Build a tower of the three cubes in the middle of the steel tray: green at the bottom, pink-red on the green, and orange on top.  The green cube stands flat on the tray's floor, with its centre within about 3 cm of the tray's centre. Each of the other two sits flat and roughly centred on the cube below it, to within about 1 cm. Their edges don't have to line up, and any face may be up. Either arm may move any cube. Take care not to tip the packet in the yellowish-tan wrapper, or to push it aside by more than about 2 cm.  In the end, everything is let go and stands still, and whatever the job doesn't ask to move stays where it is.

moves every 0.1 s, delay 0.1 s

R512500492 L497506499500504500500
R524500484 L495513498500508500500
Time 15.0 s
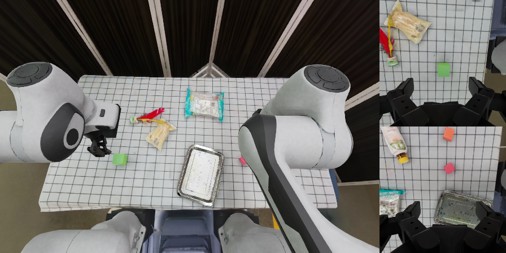C569 R557642297500600498498498400085e557556180 L434644298500600495501495400085e432555184

R544500471 L490524497500518500500
R561501458 L486534496501525499500
R571501450 L484542494501533499500
R572502445 L485545493501538498500
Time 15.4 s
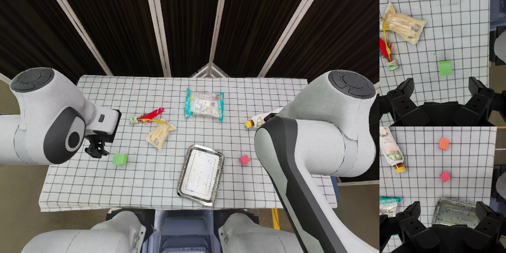C569 R571641291500600497497497400085e556559175 L430650298499600496481495402085e431555185

R570502445502498499500 L487545493501543498500
R568503445502498499500 L488544493501546498500
R567503446502497499500 L488543494501548499500
R566504447502497500500 L488543494501550499500
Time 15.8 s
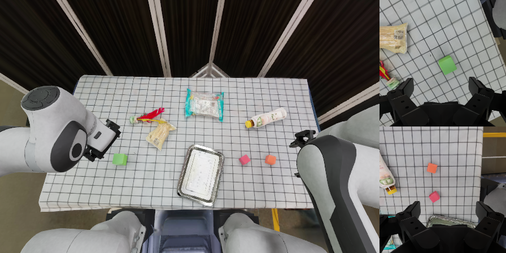C569 R590641278500600498496498400085e552565167 L426660296499600497447496415085e427554186

R566504448 L489544494501550498500
R566504449 L490544494501549498500
R566503449 L490545494501547498500
R567501450 L491545495501546498500
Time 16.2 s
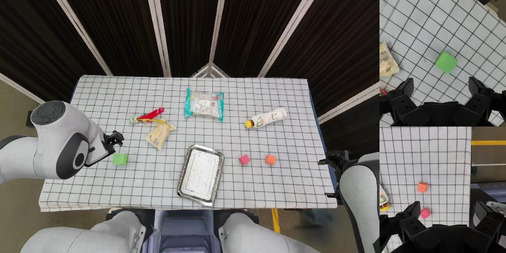C569 R613642262500600501496501400085e548569162 L422672295498600499411498455085e423553191

R560500456 L492545495501542498500
R553500462 L492545495500539499500
R541501472497498500500 L494541496500530499500
R533502479497498499500 L495536496500523500500
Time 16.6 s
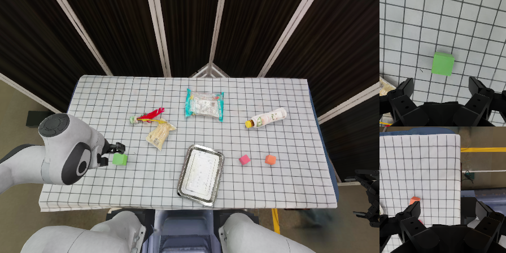C569 R629641251500600503496503400085e547569162 L419684294500600501400500492085e420551199

R523503485497498499500 L497529497500515500500
R518503489497498499500 L499523498500509500500
R513504492497498499500 L500517498499505500500
R510503494498498499500 L500513498500503500500
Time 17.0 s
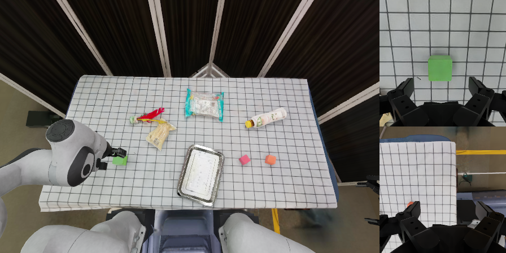C569 R633641249500600502497502400085e548568163 L418690293500600501400500502085e420549206

R508503495498498499500 L500510499
R507503495 L500507499
R507503495 L501506498
R507504495 L501505498
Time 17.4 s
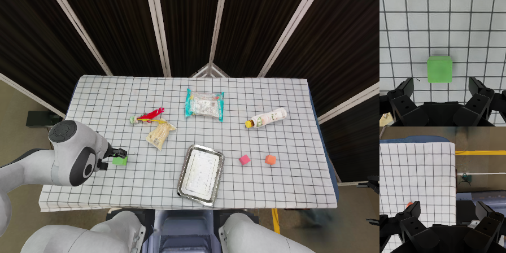C569 R633641248500600502497502400085e548568164 L418691293500600501400500502085e420549209

R506503496 L501505498
R504502498 L501505498
R503501500 L501504498
L501502499
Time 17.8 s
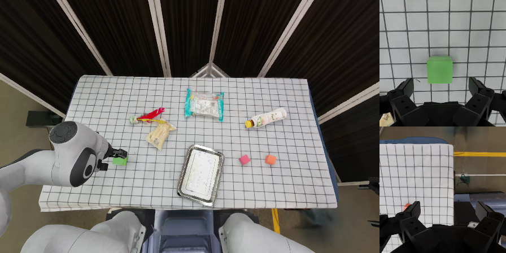C569 R635642247500600500498500400085e548567165 L418692293500600501400500504085e420549209

hold
hold
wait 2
L500513502
L501526504
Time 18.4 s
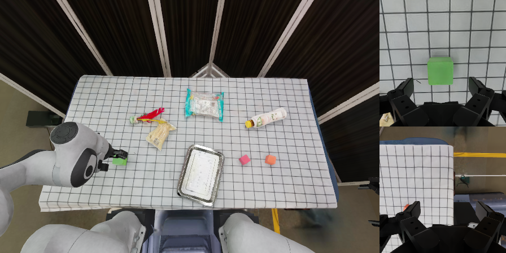C569 R635642247501600500498500400085e548566165 L418692293500600501400500504085e420549213

L501538502
L500545500
L498542499497499501500
L497535499497499502500
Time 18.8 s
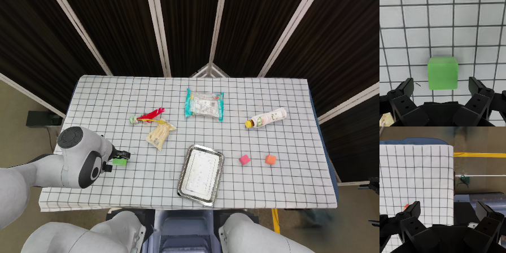C569 R635642247501600500498500400085e548566165 L420702294502600503400502504085e423549225

L496525498497500502500
L496516499
L496507502
L497501504
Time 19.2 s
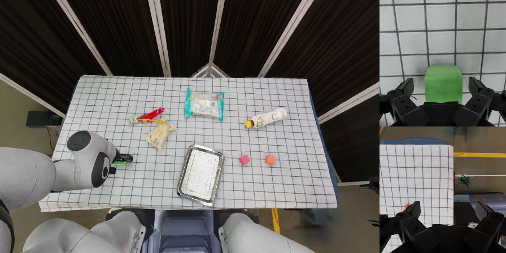C569 R635642247501600500498500400085e548566165 L419708292500600500400500505085e427550236

L498499505500499500460
L499498504500499500460
L499499503500499500460
L500499503500499500460
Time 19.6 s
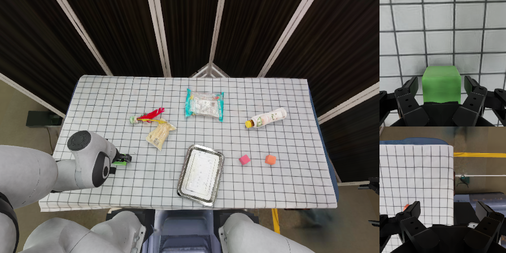C569 R635642247501600500498500400085e548567165 L419708292500600500400500505067e427550237

L500499503500499500460
L500499503500499500460
L500499502500499500460
L500499501500499500460
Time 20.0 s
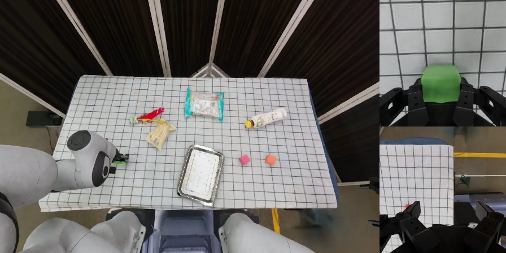C569 R635641247501600501498501400085e548567165 L419708293500600501400500505044e427550237

L500500500499499500460
hold
hold
hold
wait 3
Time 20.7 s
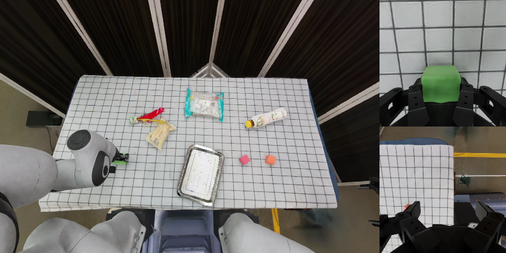C569 R635641247501600501498501400085e548567165 L419708293500600501400500504044e427550237

hold
hold
hold
hold
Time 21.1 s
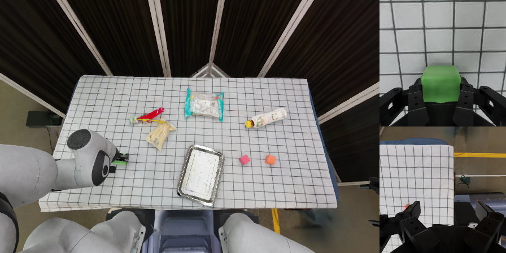C569 R635641247501600501498501400085e548567165 L419708293500600500400500504044e427550236

L502484500
L503468500
L521450504
L538435507503500498490
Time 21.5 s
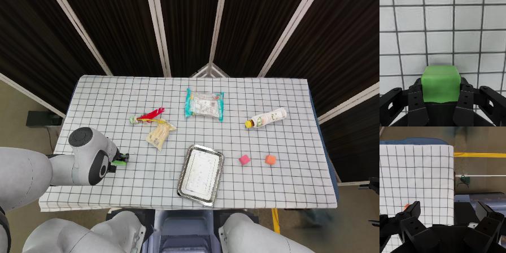C569 R635642247501600501498501400085e548567165 L419704292498600496400498504044e425549230

L563440507505500498490
L579450505505501498490
L589469499504501499490
L595485494
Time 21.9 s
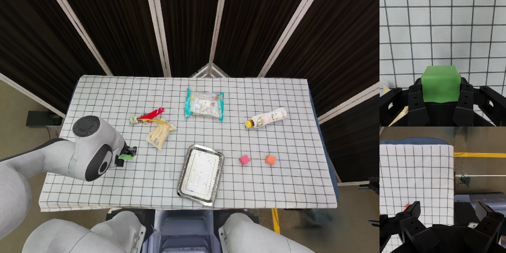C569 R635642247501600501498501400085e548567165 L435690296499600500400499504044e421548214

L595496490
L592501489
L590504488
L589506488
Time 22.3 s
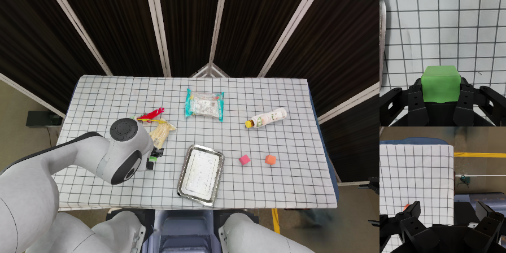C569 R635642247501600501498501400085e548567165 L466687293500600501400500504044e425548215

L589507485
L589508483
L588513478
L587517475
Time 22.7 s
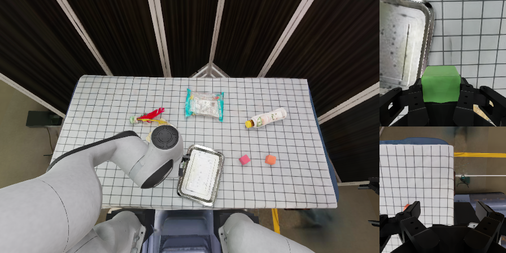C569 R635642247501600501498501400085e548567165 L492687286499600500400499505044e434548222

L574524476
L563530480
L543534488
L528536495
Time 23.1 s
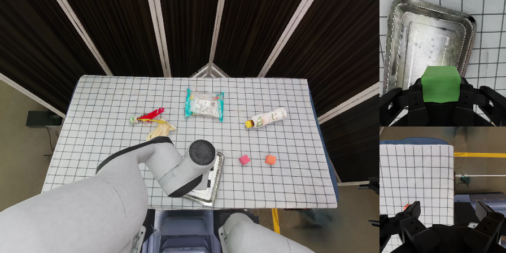C569 R635642247501600501498501400085e548567165 L510692279498600500400498505044e444549228

L516532501
L509526504
L507518504
L506512505
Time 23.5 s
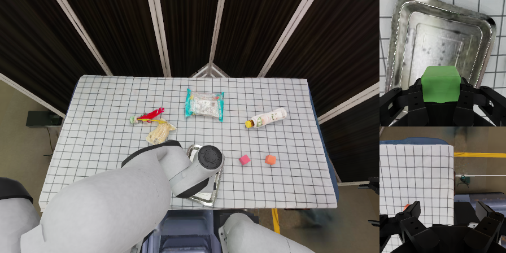C569 R635642248501600501498501400085e548567165 L514701277498600499400498504044e453552234

L506507505502501497490
L505504505502501497490
L504502505502501497490
L504502504502501498490
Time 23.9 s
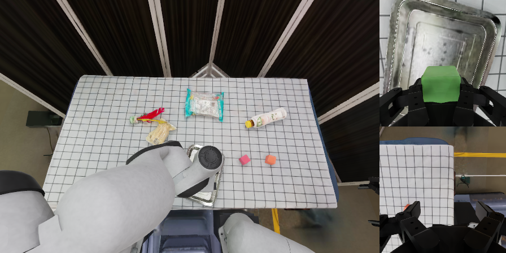C569 R635642248501600501498501400085e548567165 L515702277498600499400498504044e455553235

L504501504502501498490
L504502504502501498490
L503502504
L501502503
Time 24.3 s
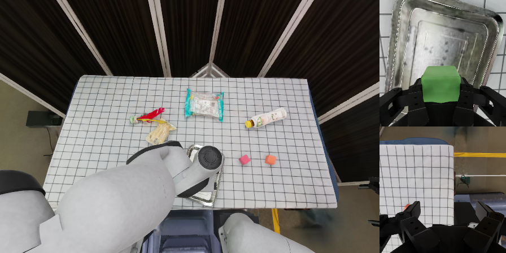C569 R635641248501600501498501400085e548567165 L515702278499600500400499504044e455553236

L500501502
hold
hold
hold
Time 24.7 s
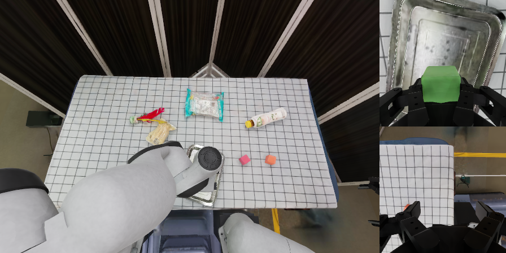C569 R635641248501600501498501400085e548567165 L516703278500600500400500505044e456553236

hold
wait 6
L504504499
L508509498
L509512498
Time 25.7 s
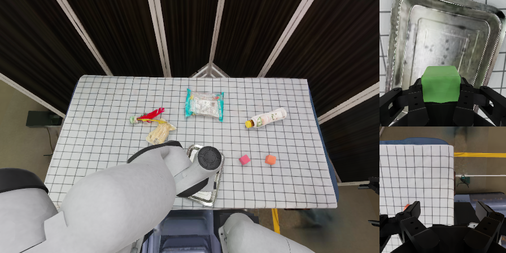C569 R635641248501600501498501400085e548567165 L516703278500600501400500505044e456553237

L510514497
L508513497
L506511497
L505508497499500500540
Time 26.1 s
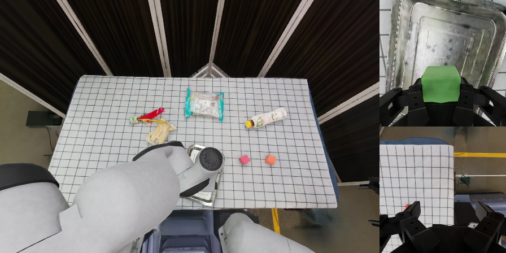C569 R635641248501600501498501400085e548567165 L517706278500600501400500505044e458554238

L504506498500500500540
L504504498500500500540
L504503498500500500533
L504488498500500500524
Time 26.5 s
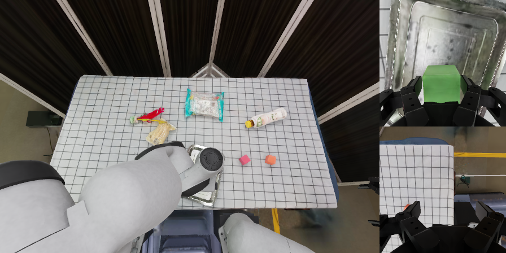C569 R635641248501600501498501400085e548567165 L517706278500600501400500505069e459555238

L504474498500500500516
L517456501499497500507
L529441504499494500500
L549445508499487500500
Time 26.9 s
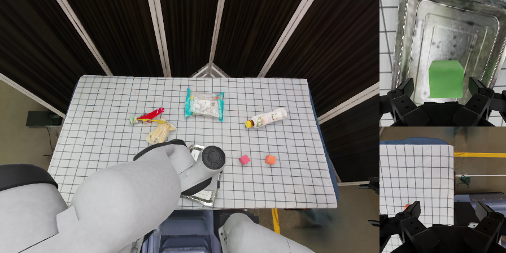C569 R635642248501600501498501400085e548567165 L521700281500600502400500503085e457554237

L564456510498480500500
L574473511497474501500
L579488513496470502500
L582502516496469502500
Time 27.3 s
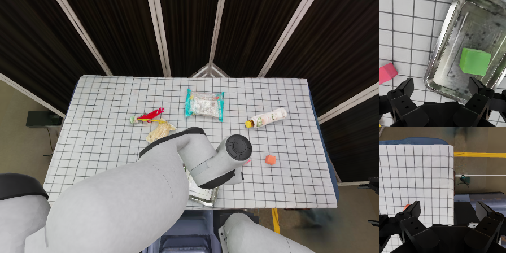C569 R635642248501600500498501400085e548567165 L540686286503600504402503481085e459554236

L584511518496469503500
L573519517496475503500
L562524516497481503500
L542527512497488503500
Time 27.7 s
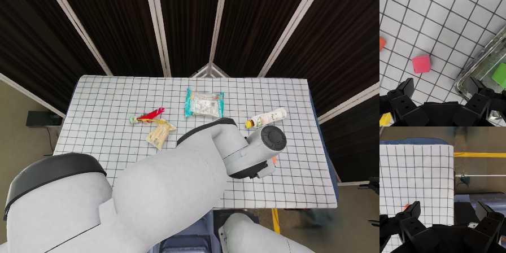C569 R635642248501600500498501400085e548567165 L562688291503600502411503455085e471562243

L527526509498493503500
L514520505498496503500
L507513502499498503500
L504505500
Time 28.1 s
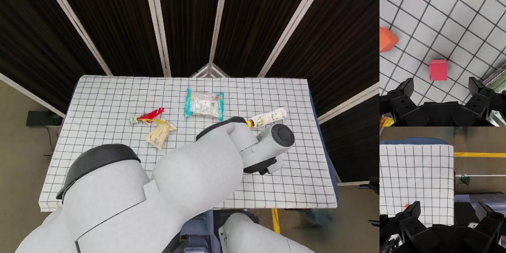C569 R635642248501600500498501400085e548567165 L568696293502600501414502450085e478568247

L503500499
L502498498
L501498497
L500498497
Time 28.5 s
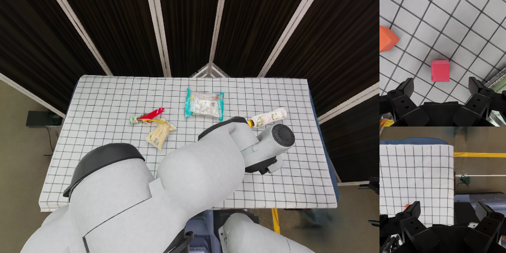C569 R635642248501600500498501400085e548567165 L569696294502600501414502449085e479569248

L500499497
L500499498
hold
hold
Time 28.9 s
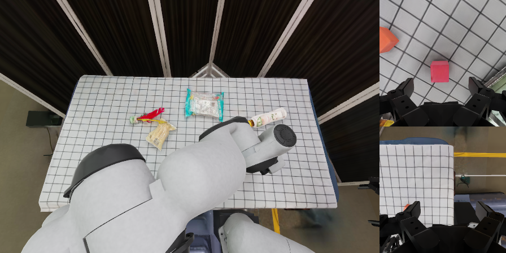C569 R635642248501600500498501400085e548567165 L569696293500600501414501449085e480570247

hold
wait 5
L503511501
L507523503
L507533503
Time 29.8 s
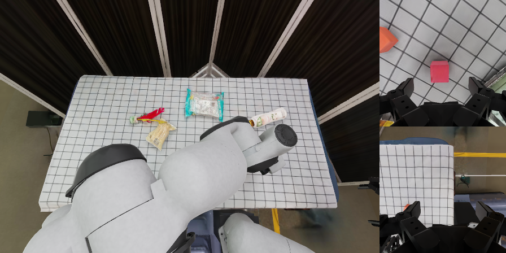C569 R635642248501600500498500400085e548567165 L569697293499600500414499449085e481571248

L507540504
L506536503
L506529503
L504519503
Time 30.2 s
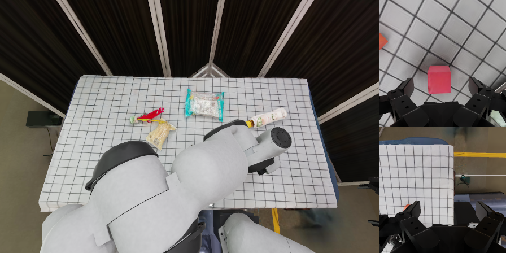C569 R635642248501600500498500400085e548567165 L569707293497600499414497449085e484575250

L503510502502500497500
L503503502502500497500
L503498502502500497500
L503497502502500498460
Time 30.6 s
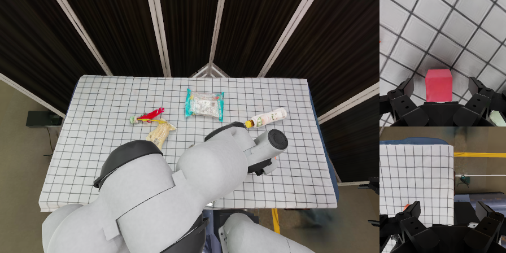C569 R635642248501600500498500400085e548567165 L569710293498600499414497449085e486577251

L503497502502500498460
L503498502502500498460
L502498502502500498460
L502498502502500498460
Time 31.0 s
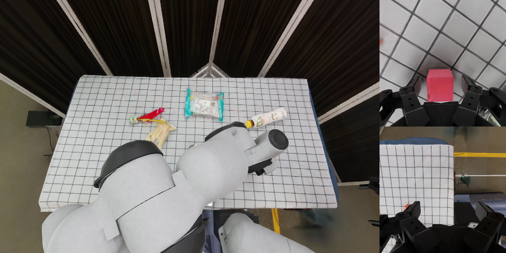C569 R635642248501600500498500400085e548567165 L569710293498600499414498449058e486577251

L501498501501500498460
L500499500501500498460
L499499500500500499464
L498500499500500499470
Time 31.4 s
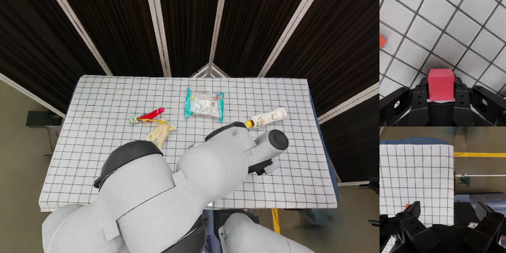C569 R635642248501600500498500400085e548567165 L570710294499600500414500449031e486577251

L497500499500500500469
L497500498500500500469
L497499499
L497499499
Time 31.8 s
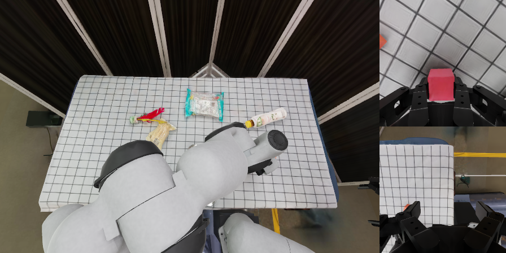C569 R635642248501600500498500400085e548567165 L570710294500600501414500449031e486577251

L497499499
L498499499
hold
hold
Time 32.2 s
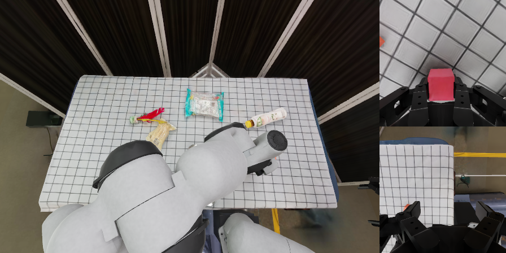C569 R635642248501600500498501400085e548567165 L569710293499600500414500449031e486577251

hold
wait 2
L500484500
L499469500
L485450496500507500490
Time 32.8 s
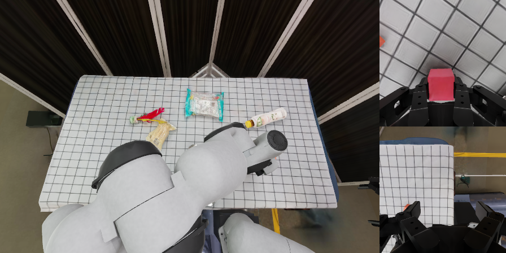C569 R635642248501600500498501400085e548567165 L570708294500600501414501449031e484574250

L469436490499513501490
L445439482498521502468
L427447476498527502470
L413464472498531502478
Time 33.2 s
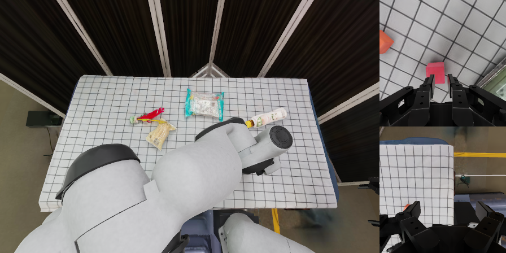C569 R635642248501600500498501400085e548567165 L562692292501600502408502462013e474565245

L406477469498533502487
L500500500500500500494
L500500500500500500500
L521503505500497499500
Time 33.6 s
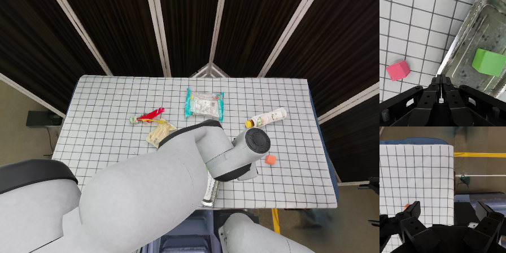C569 R635642248501600500498501400085e548567165 L544686288499600503403500477001e461556239

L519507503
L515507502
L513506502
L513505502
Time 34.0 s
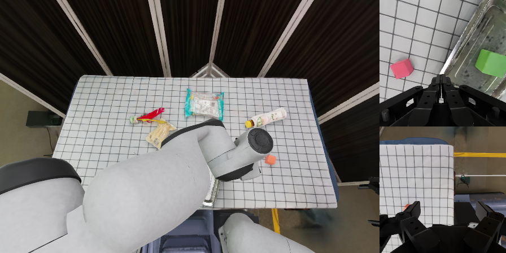C569 R635642248501600500498501400085e548567165 L546687288499600503403500476001e462556240

L513504502
L511504502
L507504502
L503503502
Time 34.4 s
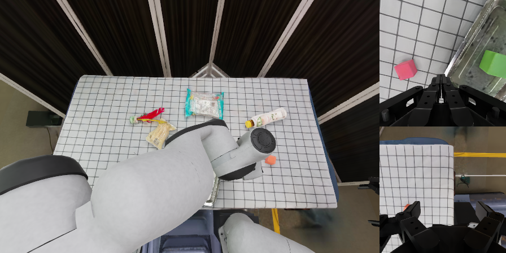C569 R635642248501600500498501400085e548567165 L549687288500600503403500476001e464557241

hold
L498499501
L497498500
L497497499
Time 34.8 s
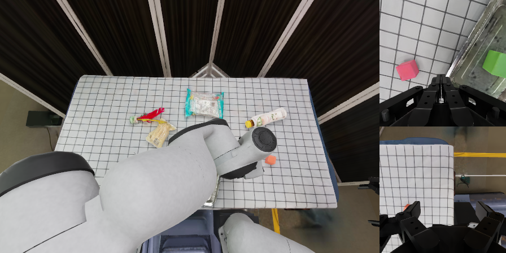C569 R635642248501600500498501400085e548567165 L550688289500600502403500476001e465558242

L497497499
L497497498
L510499502499497501540
L522501506499494501540
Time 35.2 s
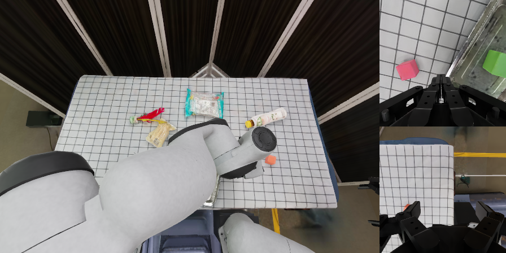C569 R635642248501600500498501400085e548567165 L550688289500600502403500476005e466559242

L542506512499487500540
L559514517498481500540
L561522517497481501540
L557528515497483501540
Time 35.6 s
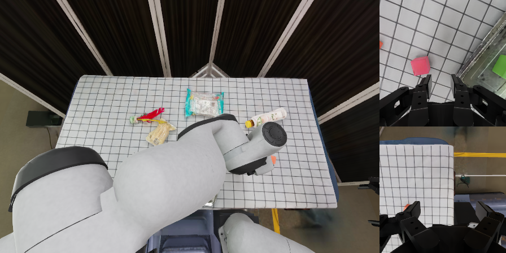C569 R635642248501600500498501400085e548567165 L561688293501600501408501462039e471563246

L544530512498488501540
L532529509499492501537
L519522506500496502528
L512516505500498502520
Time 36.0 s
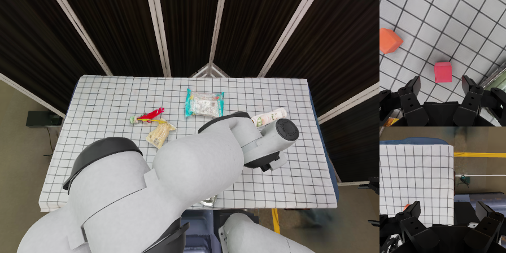C569 R635642248501600500498501400085e548567165 L570694295501600499412500453069e478570251

L507509503501499502512
L505505503
L503503502
L502503501
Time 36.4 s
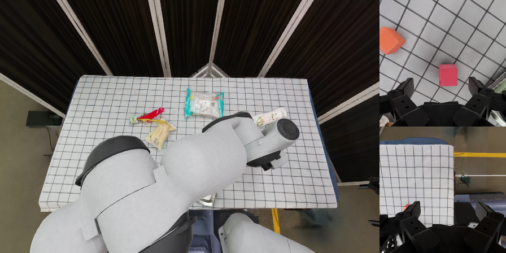C569 R635642248501600500498501400085e548567165 L572696296501600498412500452085e481573252

L502504501
L502504501
L502503501
L502503500
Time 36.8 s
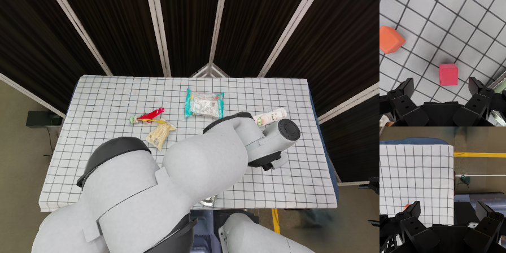C569 R635642248501600500498501400085e548567165 L572697296499600499412499452085e481573252

hold
hold
hold
hold
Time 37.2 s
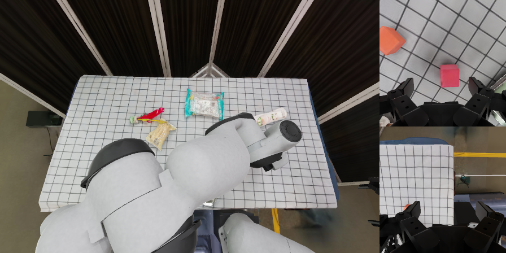C569 R635642248501600500498501400085e548567165 L573698296499600500412499452085e482574251

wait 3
L500511500
L501524501
L502534501
L503540501
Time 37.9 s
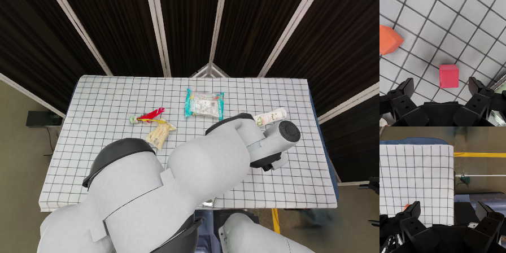C569 R635642248501600500498501400085e548567165 L572701296497600499413497452085e484576252

L505536502
L505530503501500497500
L504519503502500497500
L503512503502500497500
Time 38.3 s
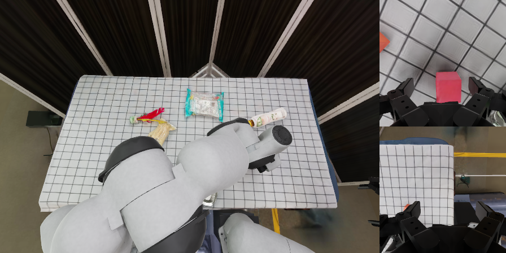C569 R635642248501600500498501400085e548567165 L571711295497600497413496452085e486580254

L503504503502500497500
L504499503502500497500
L504498502502500497460
L504498502502500497460
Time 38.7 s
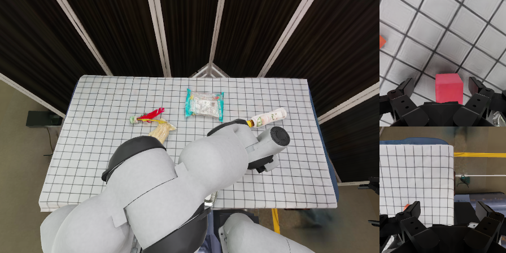C569 R635641248501600501498501400085e548567165 L571712295497600498413496452081e487581255

L503498502502500497460
L503499502502500497460
L501500501501500498460
L498501499501500499460
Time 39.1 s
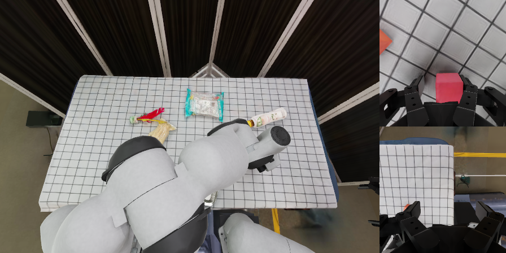C569 R635641248501600501498501400085e548567165 L573711296500600499413499452044e487581255

L495502498500500500460
L494503497500500501464
L494504497500500501470
L494504497500500501470
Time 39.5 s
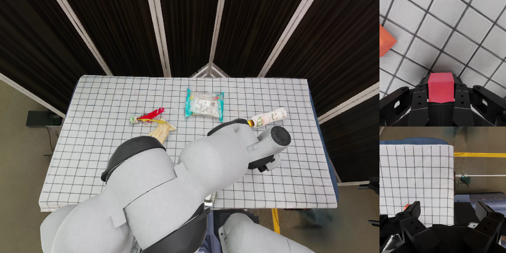C569 R635641248501600501498501400085e548567165 L574711297500600500413500452030e487580254

L494504497499500501470
L494504497
L494504497
L494504497
L494504497
L494504497
L494504497
L494504497
L494504497
L494504497
L494504497
L494504497
L494504497
L494489497
L493474497
L479453492499506501490
L467434488499512500490
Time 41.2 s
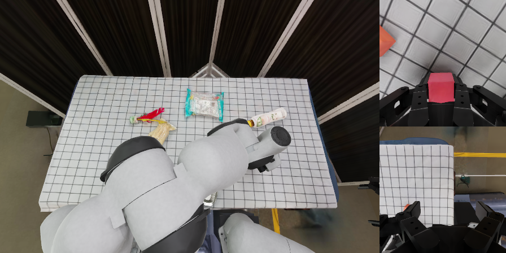C569 R635641248501600501498501400085e548567165 L573709296499600500412499452030e484577253

L446432480499520500490
L429437474499526500490
L415454468499529500490
L407467465499531500490
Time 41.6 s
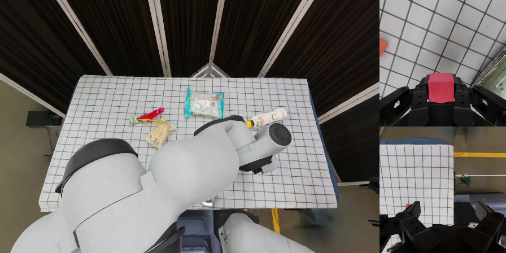C569 R635641248501600501498501400085e548567165 L559693292499600500405499470030e473565247

L407480463499530499490
L409488463499528497490
L422496468499521496490
L433501473500515496490
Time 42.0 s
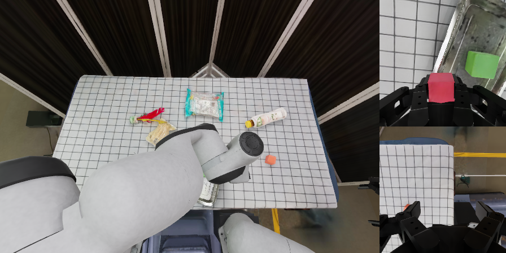C569 R635641248501600501498501400085e548567165 L533691281497600498400497496030e458555238

L453506481501509496490
L468509486501506496490
L484509492501504496490
L494508496500503497490
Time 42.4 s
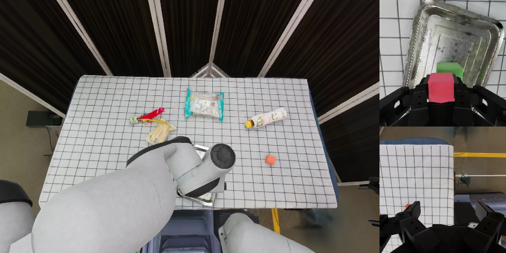C569 R635641248501600500498501400085e548567165 L519696276497600499400497502030e452551233

L500504500500503497490
L504502503500503497490
L506500504500503497490
L506500505500503497490
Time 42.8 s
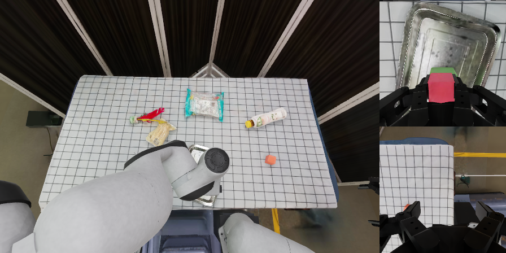C569 R635641247501600500498501400085e548567165 L518697275498600499400498502030e452551232

L506500505500503497490
L506499505500503497490
L506499504500502498490
L507499504500502498490
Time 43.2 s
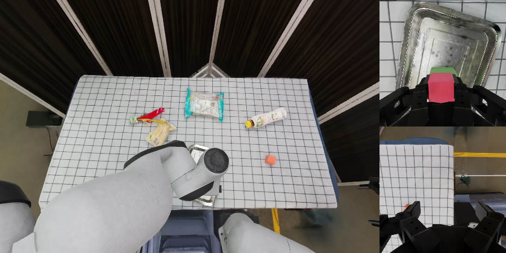C569 R635641247501600500498501400085e548567165 L518697275498600500400498502030e452551232

L506499504
L505500503
L504500502
L504500501
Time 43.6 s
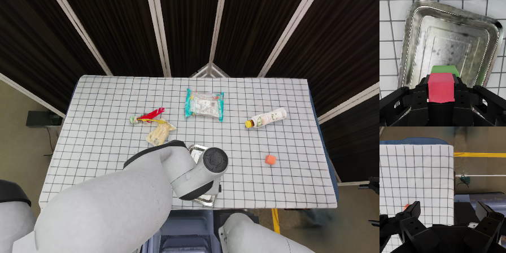C569 R635641247501600500498501400085e548567165 L519697276499600500400499504030e452551233

L504500500
L503500500
hold
hold
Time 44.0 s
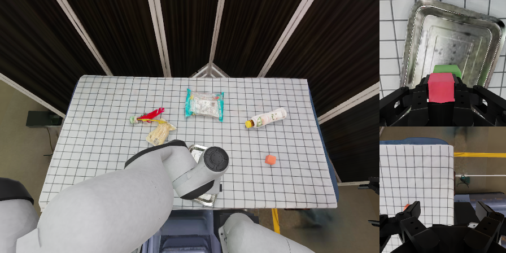C569 R635641247501600500498501400085e548567165 L520697276500600500400500504030e452552233

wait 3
L496499503
L494499506
L494499506
L494499506
L495499504
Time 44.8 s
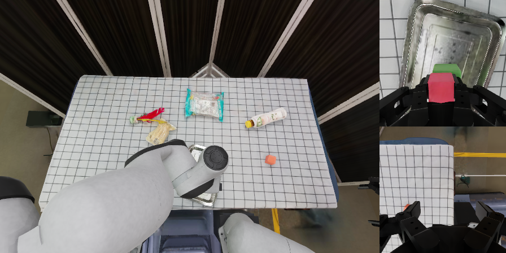C569 R635641247501600500498501400085e548567165 L519697277500600500400500504030e452552234

L496499502
L497499502
L497499502
L497499502
L497499501
L498499500
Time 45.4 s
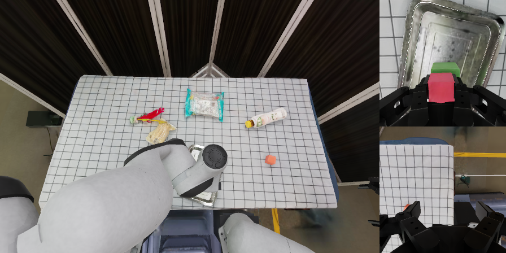C569 R635641247501600500498501400085e548567165 L519697278500600500400500504030e452552234

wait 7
L497499499
L495499499
L495499499
L495499499
L496499499
L496499499
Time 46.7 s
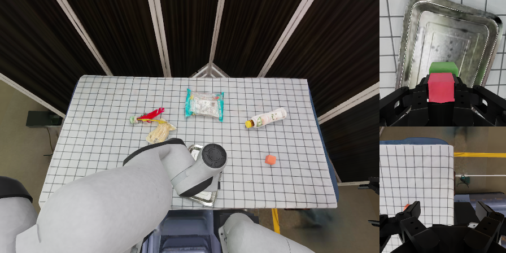C569 R635641247501600500498501400085e548567165 L518697278499600499400499504030e452551234

L497499499500500500540
L498500499500500499540
L499500499500500499540
L500500500500500499540
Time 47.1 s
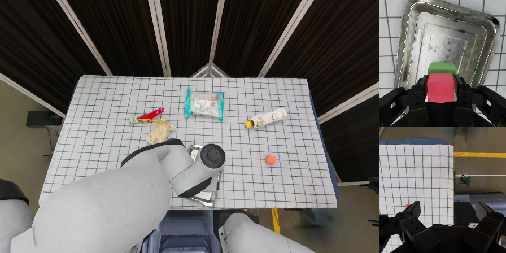C569 R635641247501600500498501400085e548567165 L517697277499600499400500504048e451551233

L502484501500500500537
L503469501500500500529
L522455505500501500520
L542445509501502500512
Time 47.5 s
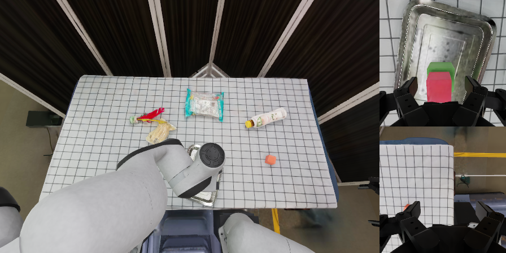C569 R635641247501600500498501400085e548567165 L517692278499600499400500504082e449550230

L567458513501504500500
L584476514500506500500
L593496516499507501500
L597512519498507502500
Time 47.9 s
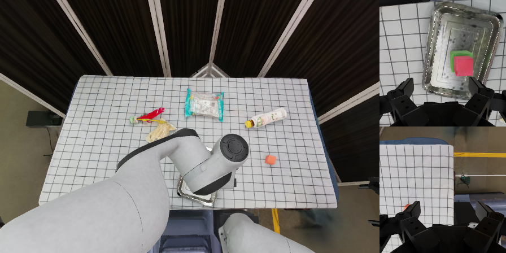C569 R635641247501600500498501400085e548567165 L535678281502600501401502511085e451551230

L600522522498507503500
L602525524498507503500
L604526525498506503500
L605525525498506502500
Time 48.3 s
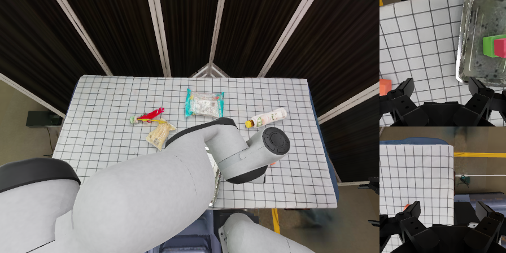C569 R635641247501600500498501400085e548567165 L560680285502600500402502521085e465559242

L604528526499505502500
L603531527499505502500
L590536525500503502500
L578539524
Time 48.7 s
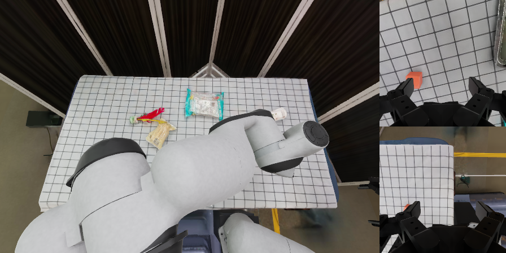C569 R635641247501600500498501400085e548567165 L586683289501600499404501530085e481574251

L557540521
L541538520
L526531518
L516525516501497501500
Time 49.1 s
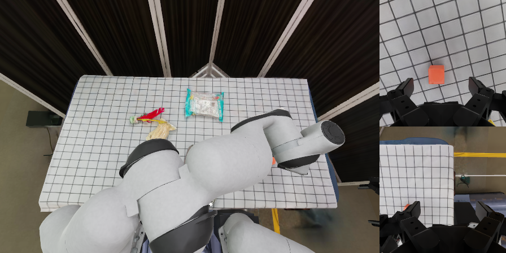C569 R635641247501600500498501400085e548567165 L599692292501600498405502531085e491587255

L510517514501497501500
L506512512502498501500
L505510511502498502500
L504509510502498502500
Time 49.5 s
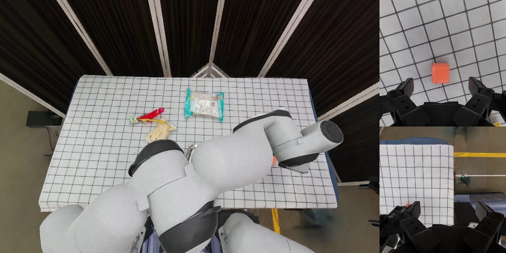C569 R635641247501600500498501400085e548567165 L601694293501600498405502531085e494591256

L504510510502498502500
L504511510
L503511509
L503508506
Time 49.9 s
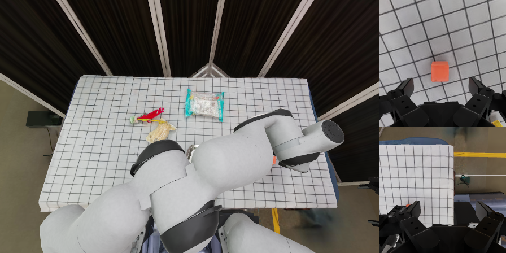C569 R635641247501600500498501400085e548567165 L601695294500600499405500531085e494593257

L503504503
L502499501
L501496499
L500496498
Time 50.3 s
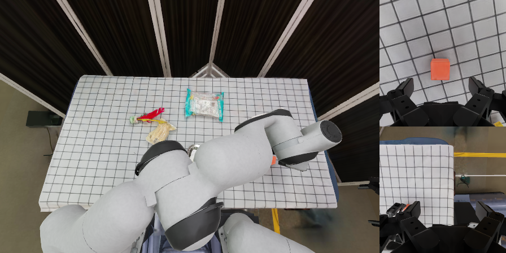C569 R635641247501600500498501400085e548567165 L602697296499600499404500529085e495595257

L498497498
L497499499
L497499499
L497499499
L497499499
L497499499
L497499499
L497499499
L497499499
L497499499
L497499500
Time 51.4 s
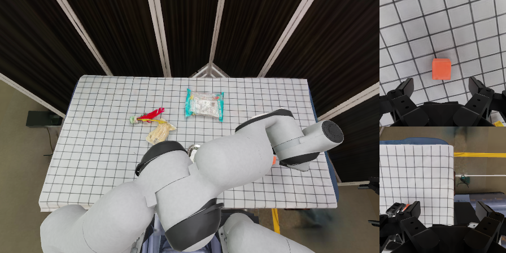C569 R635641247501600500498500400085e548567165 L602697295499600499404499529085e495595257

L498499500
hold
hold
hold
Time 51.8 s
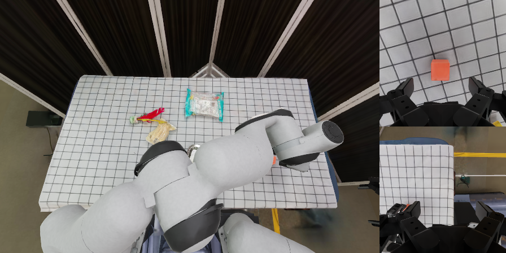C569 R635641247501600500498500400085e548567165 L601696295499600500404499529085e495594257

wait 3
L502500500
L505512498500501499500
L508523496500502499500
L508534496
L509541497500503498500
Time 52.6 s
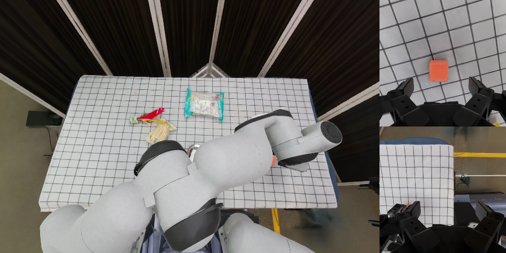C569 R635641247501600500498500400085e548567165 L601699295498600499404499529085e495595257

L509539498
L508533499
L506523499
L505516500
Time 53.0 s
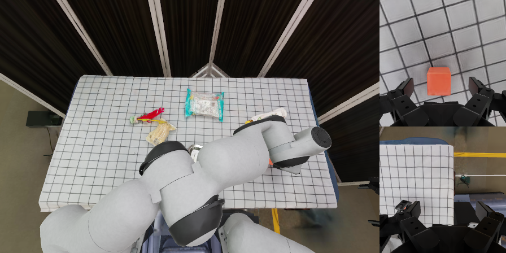C569 R635641247501600500498500400085e548567165 L600708293499600498405499530085e497599258

L505508501
L506504501
L506503502501501499460
L506503502501501499460
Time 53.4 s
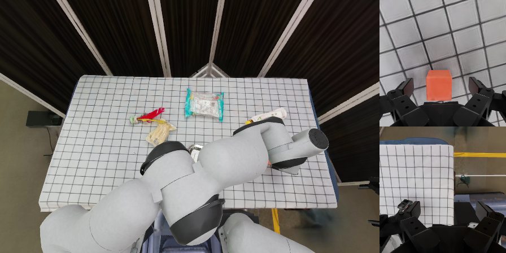C569 R635641247501600500498500400085e548567165 L600709293499600498405499530081e497600258

L506503502501501499460
L506503502501501499460
L506503502501501499460
L506503502501501499460
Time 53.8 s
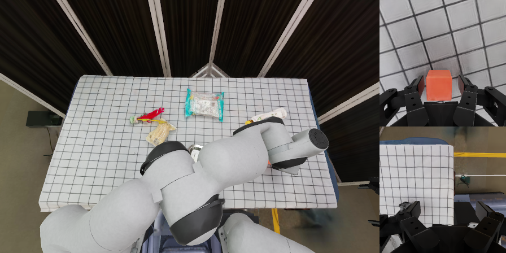C569 R635641247501600500498500400085e548567165 L600709293499600498405500530049e497600258

L505503502501501499460
L505503501501501499464
L504503502500501500469
L503503501500501500469
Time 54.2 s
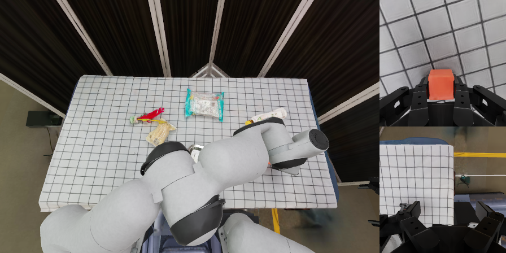C569 R635641247501600500498500400085e548567165 L601709293500600499405500531031e497600258

L502502502500501500469
L500502501
L499502500
L498502500
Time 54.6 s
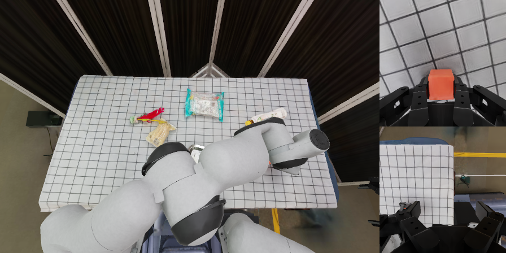C569 R635641247501600500498500400085e548567165 L602709294500600500405500532031e498600258

L498502500
L498502500
L498502500
L498502500
L498502500
L498502500
L498502500
L498502500
L498502500
L498487500
L498473500
L492449499499498501490
L485427497499497501490
L464419492499495501490
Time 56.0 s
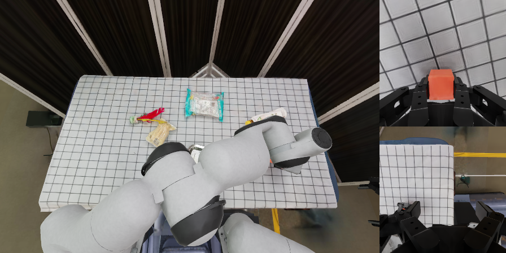C569 R635641247501600500498500400085e548567165 L603705295501600501405501532031e497598258

L444420487498493501490
L420436480497491502490
L402452475497489503490
L393467471497487502490
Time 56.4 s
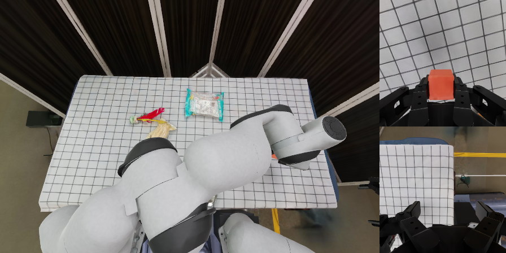C569 R635641247501600500498500400085e548567165 L592684295501600501404501527031e486581254

L391477469498486501490
L389482468499486500490
L389484468500486500490
L390484468501487500490
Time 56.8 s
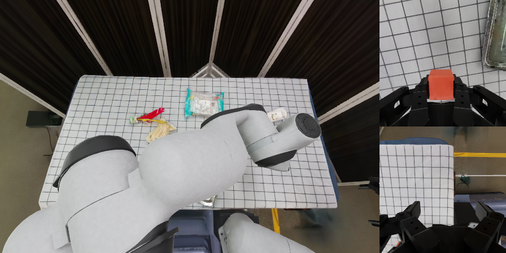C569 R635641247501600500498500400085e548567165 L567680291499600498402500518031e471564248

L391484469501487500490
L392487469502489499490
L393491471502491499490
L403499474502494499490
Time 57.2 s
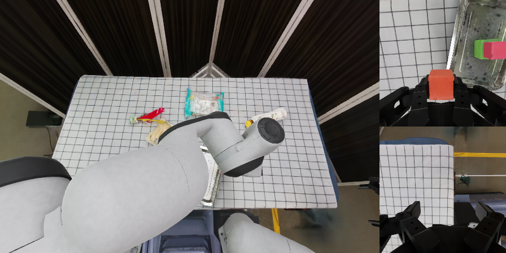C569 R635641247501600500498500400085e548567165 L542677285499600497400499507031e456554237

L413505477503496499490
L432512482503497499490
L447516485502498499490
L462517488
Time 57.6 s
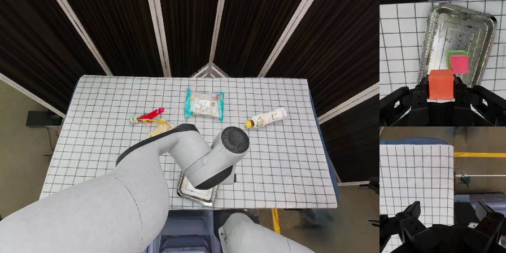C569 R635641247501600500498500400085e548567165 L526679281499600498400499505031e447550227

L472516491
L479512494
L483508495
L485505496
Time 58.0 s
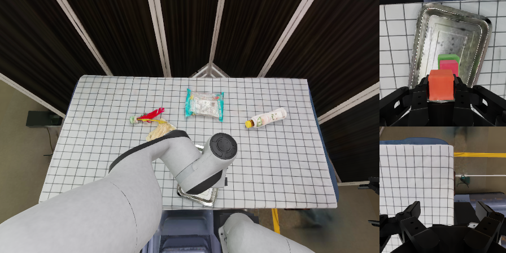C569 R635641247501600500498500400085e548567165 L521683280499600498400499505031e446549226

L486504496
L486504497
L486504496
L487503496
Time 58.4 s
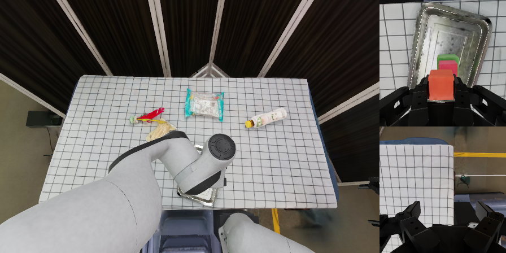C569 R635641247501600500498500400085e548567165 L520684280499600498400499505031e446549226

L490500497
L495497497
L499495498
L501496498
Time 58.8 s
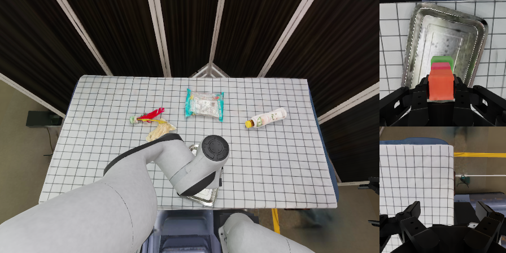C569 R635641247501600500498500400085e548567165 L517685279500600499400500504031e445549225

L502498499
hold
hold
L500502501
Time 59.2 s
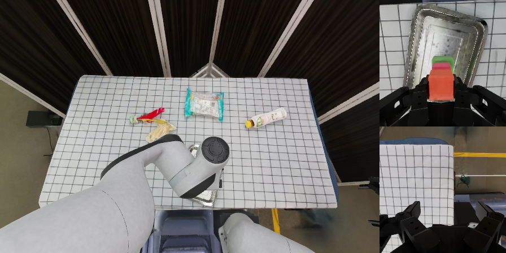C569 R635641247501600500498500400085e548567165 L517684279500600499400500504031e444549224

L500502500
L501502500
L501502500
L501502500
L501502500
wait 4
L502499501
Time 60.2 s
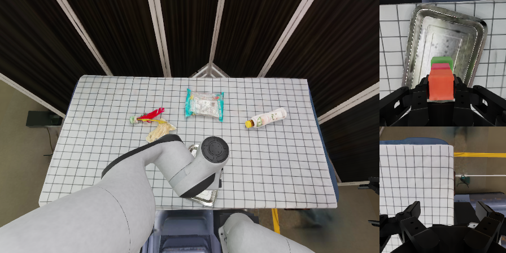C569 R635641247501600500498500400085e548567165 L517685279500600499400500504031e444549224

L502499501
hold
hold
hold
hold
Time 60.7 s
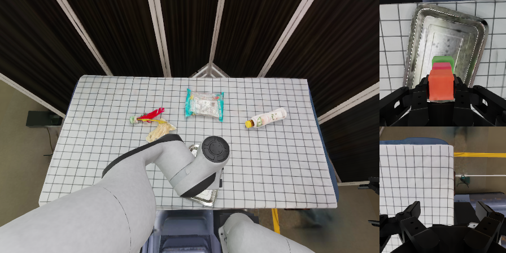C569 R635641247501600500498500400085e548567165 L518684279500600499400500504031e445549224

hold
L501502501
L502504502
L502505502
L502505502
L501504503501500500540
L501503503501500500540
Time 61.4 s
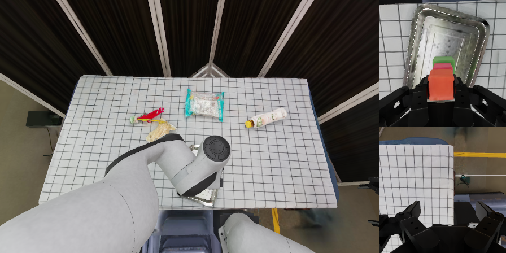C569 R635641247501600500498500400085e548567165 L518686279500600498400500504031e446549226

L501502503502500500540
L500501503502500500540
L500487503502500499537
L500472503502500499528
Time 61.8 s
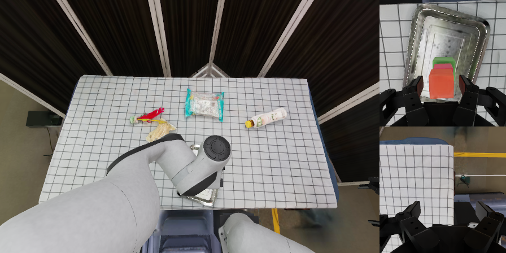C569 R635641247501600500498500400085e548567165 L518686279499600498400500504065e445549225

L500452503502500500520
L497435502501500500511
L496431500
L494434498
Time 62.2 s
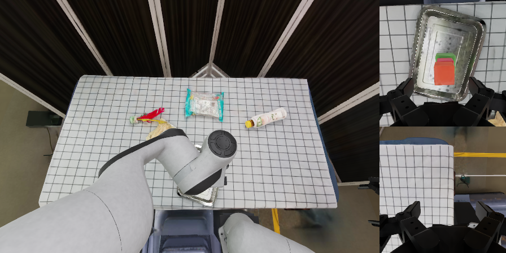C569 R635641247501600500498500400085e548567165 L520673281499600499400499504085e441548220

L493451497
L493467496
L494482495
L495492495
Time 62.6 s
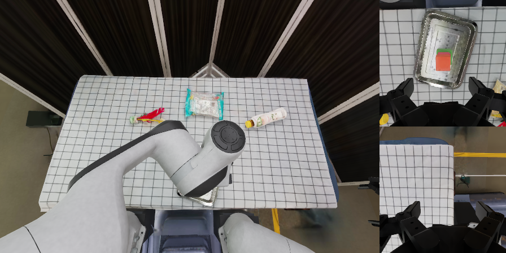C569 R635641247501600500498500400085e548567165 L519661281499600501400499503085e436548213

L495496495
L496496495
L496496495
L496496496
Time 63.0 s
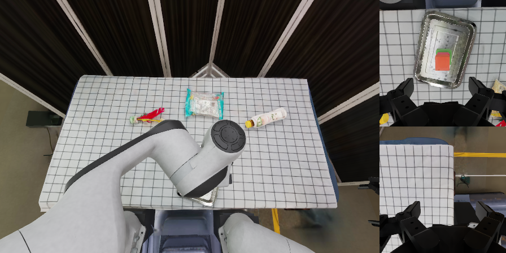C569 R635641247501600500498500400085e548567165 L519661281499600500400499503085e435548212

L496496496
L497496497
L498498497
L499500497
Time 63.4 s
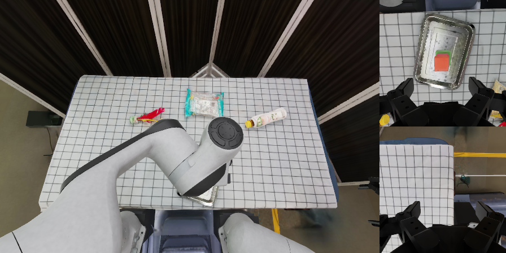C569 R635641247501600500498500400085e548567165 L518659281500600499400500504085e435548212

L499501497
L499502498
L499502499
hold
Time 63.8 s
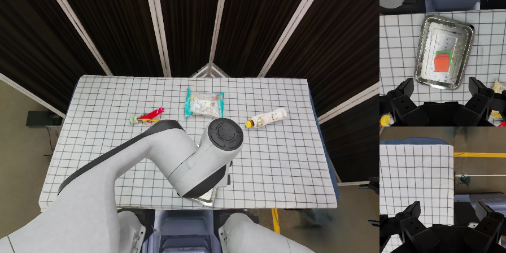C569 R635641247501600500498500400085e548567165 L518659280500600499400500505085e434548211

hold
hold
hold
hold
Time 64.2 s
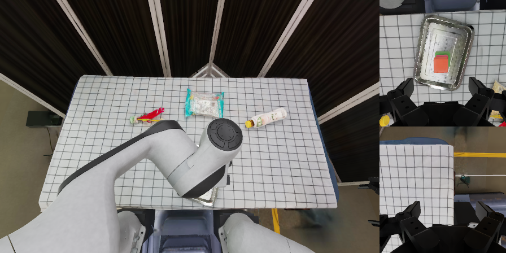C569 R635641247501600500498500400085e548567165 L518660280500600499400500505085e434548211

hold
hold
hold
hold
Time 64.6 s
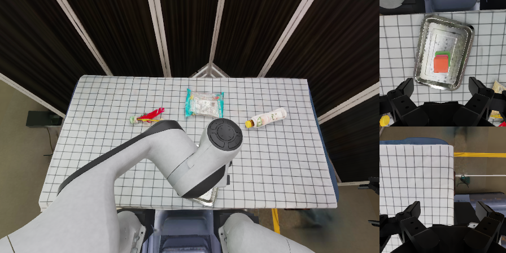C569 R635641247501600500498500400085e548567165 L518660280500600499400500505085e434548211

hold
hold
hold
hold
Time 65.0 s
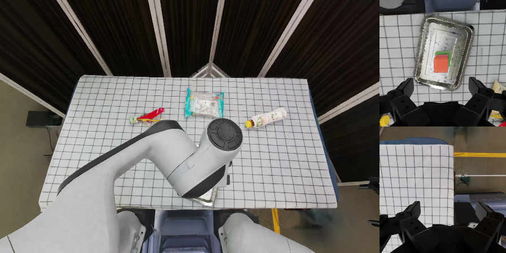C569 R635641247501600500498500400085e548567165 L518660280500600499400500505085e434548211

done
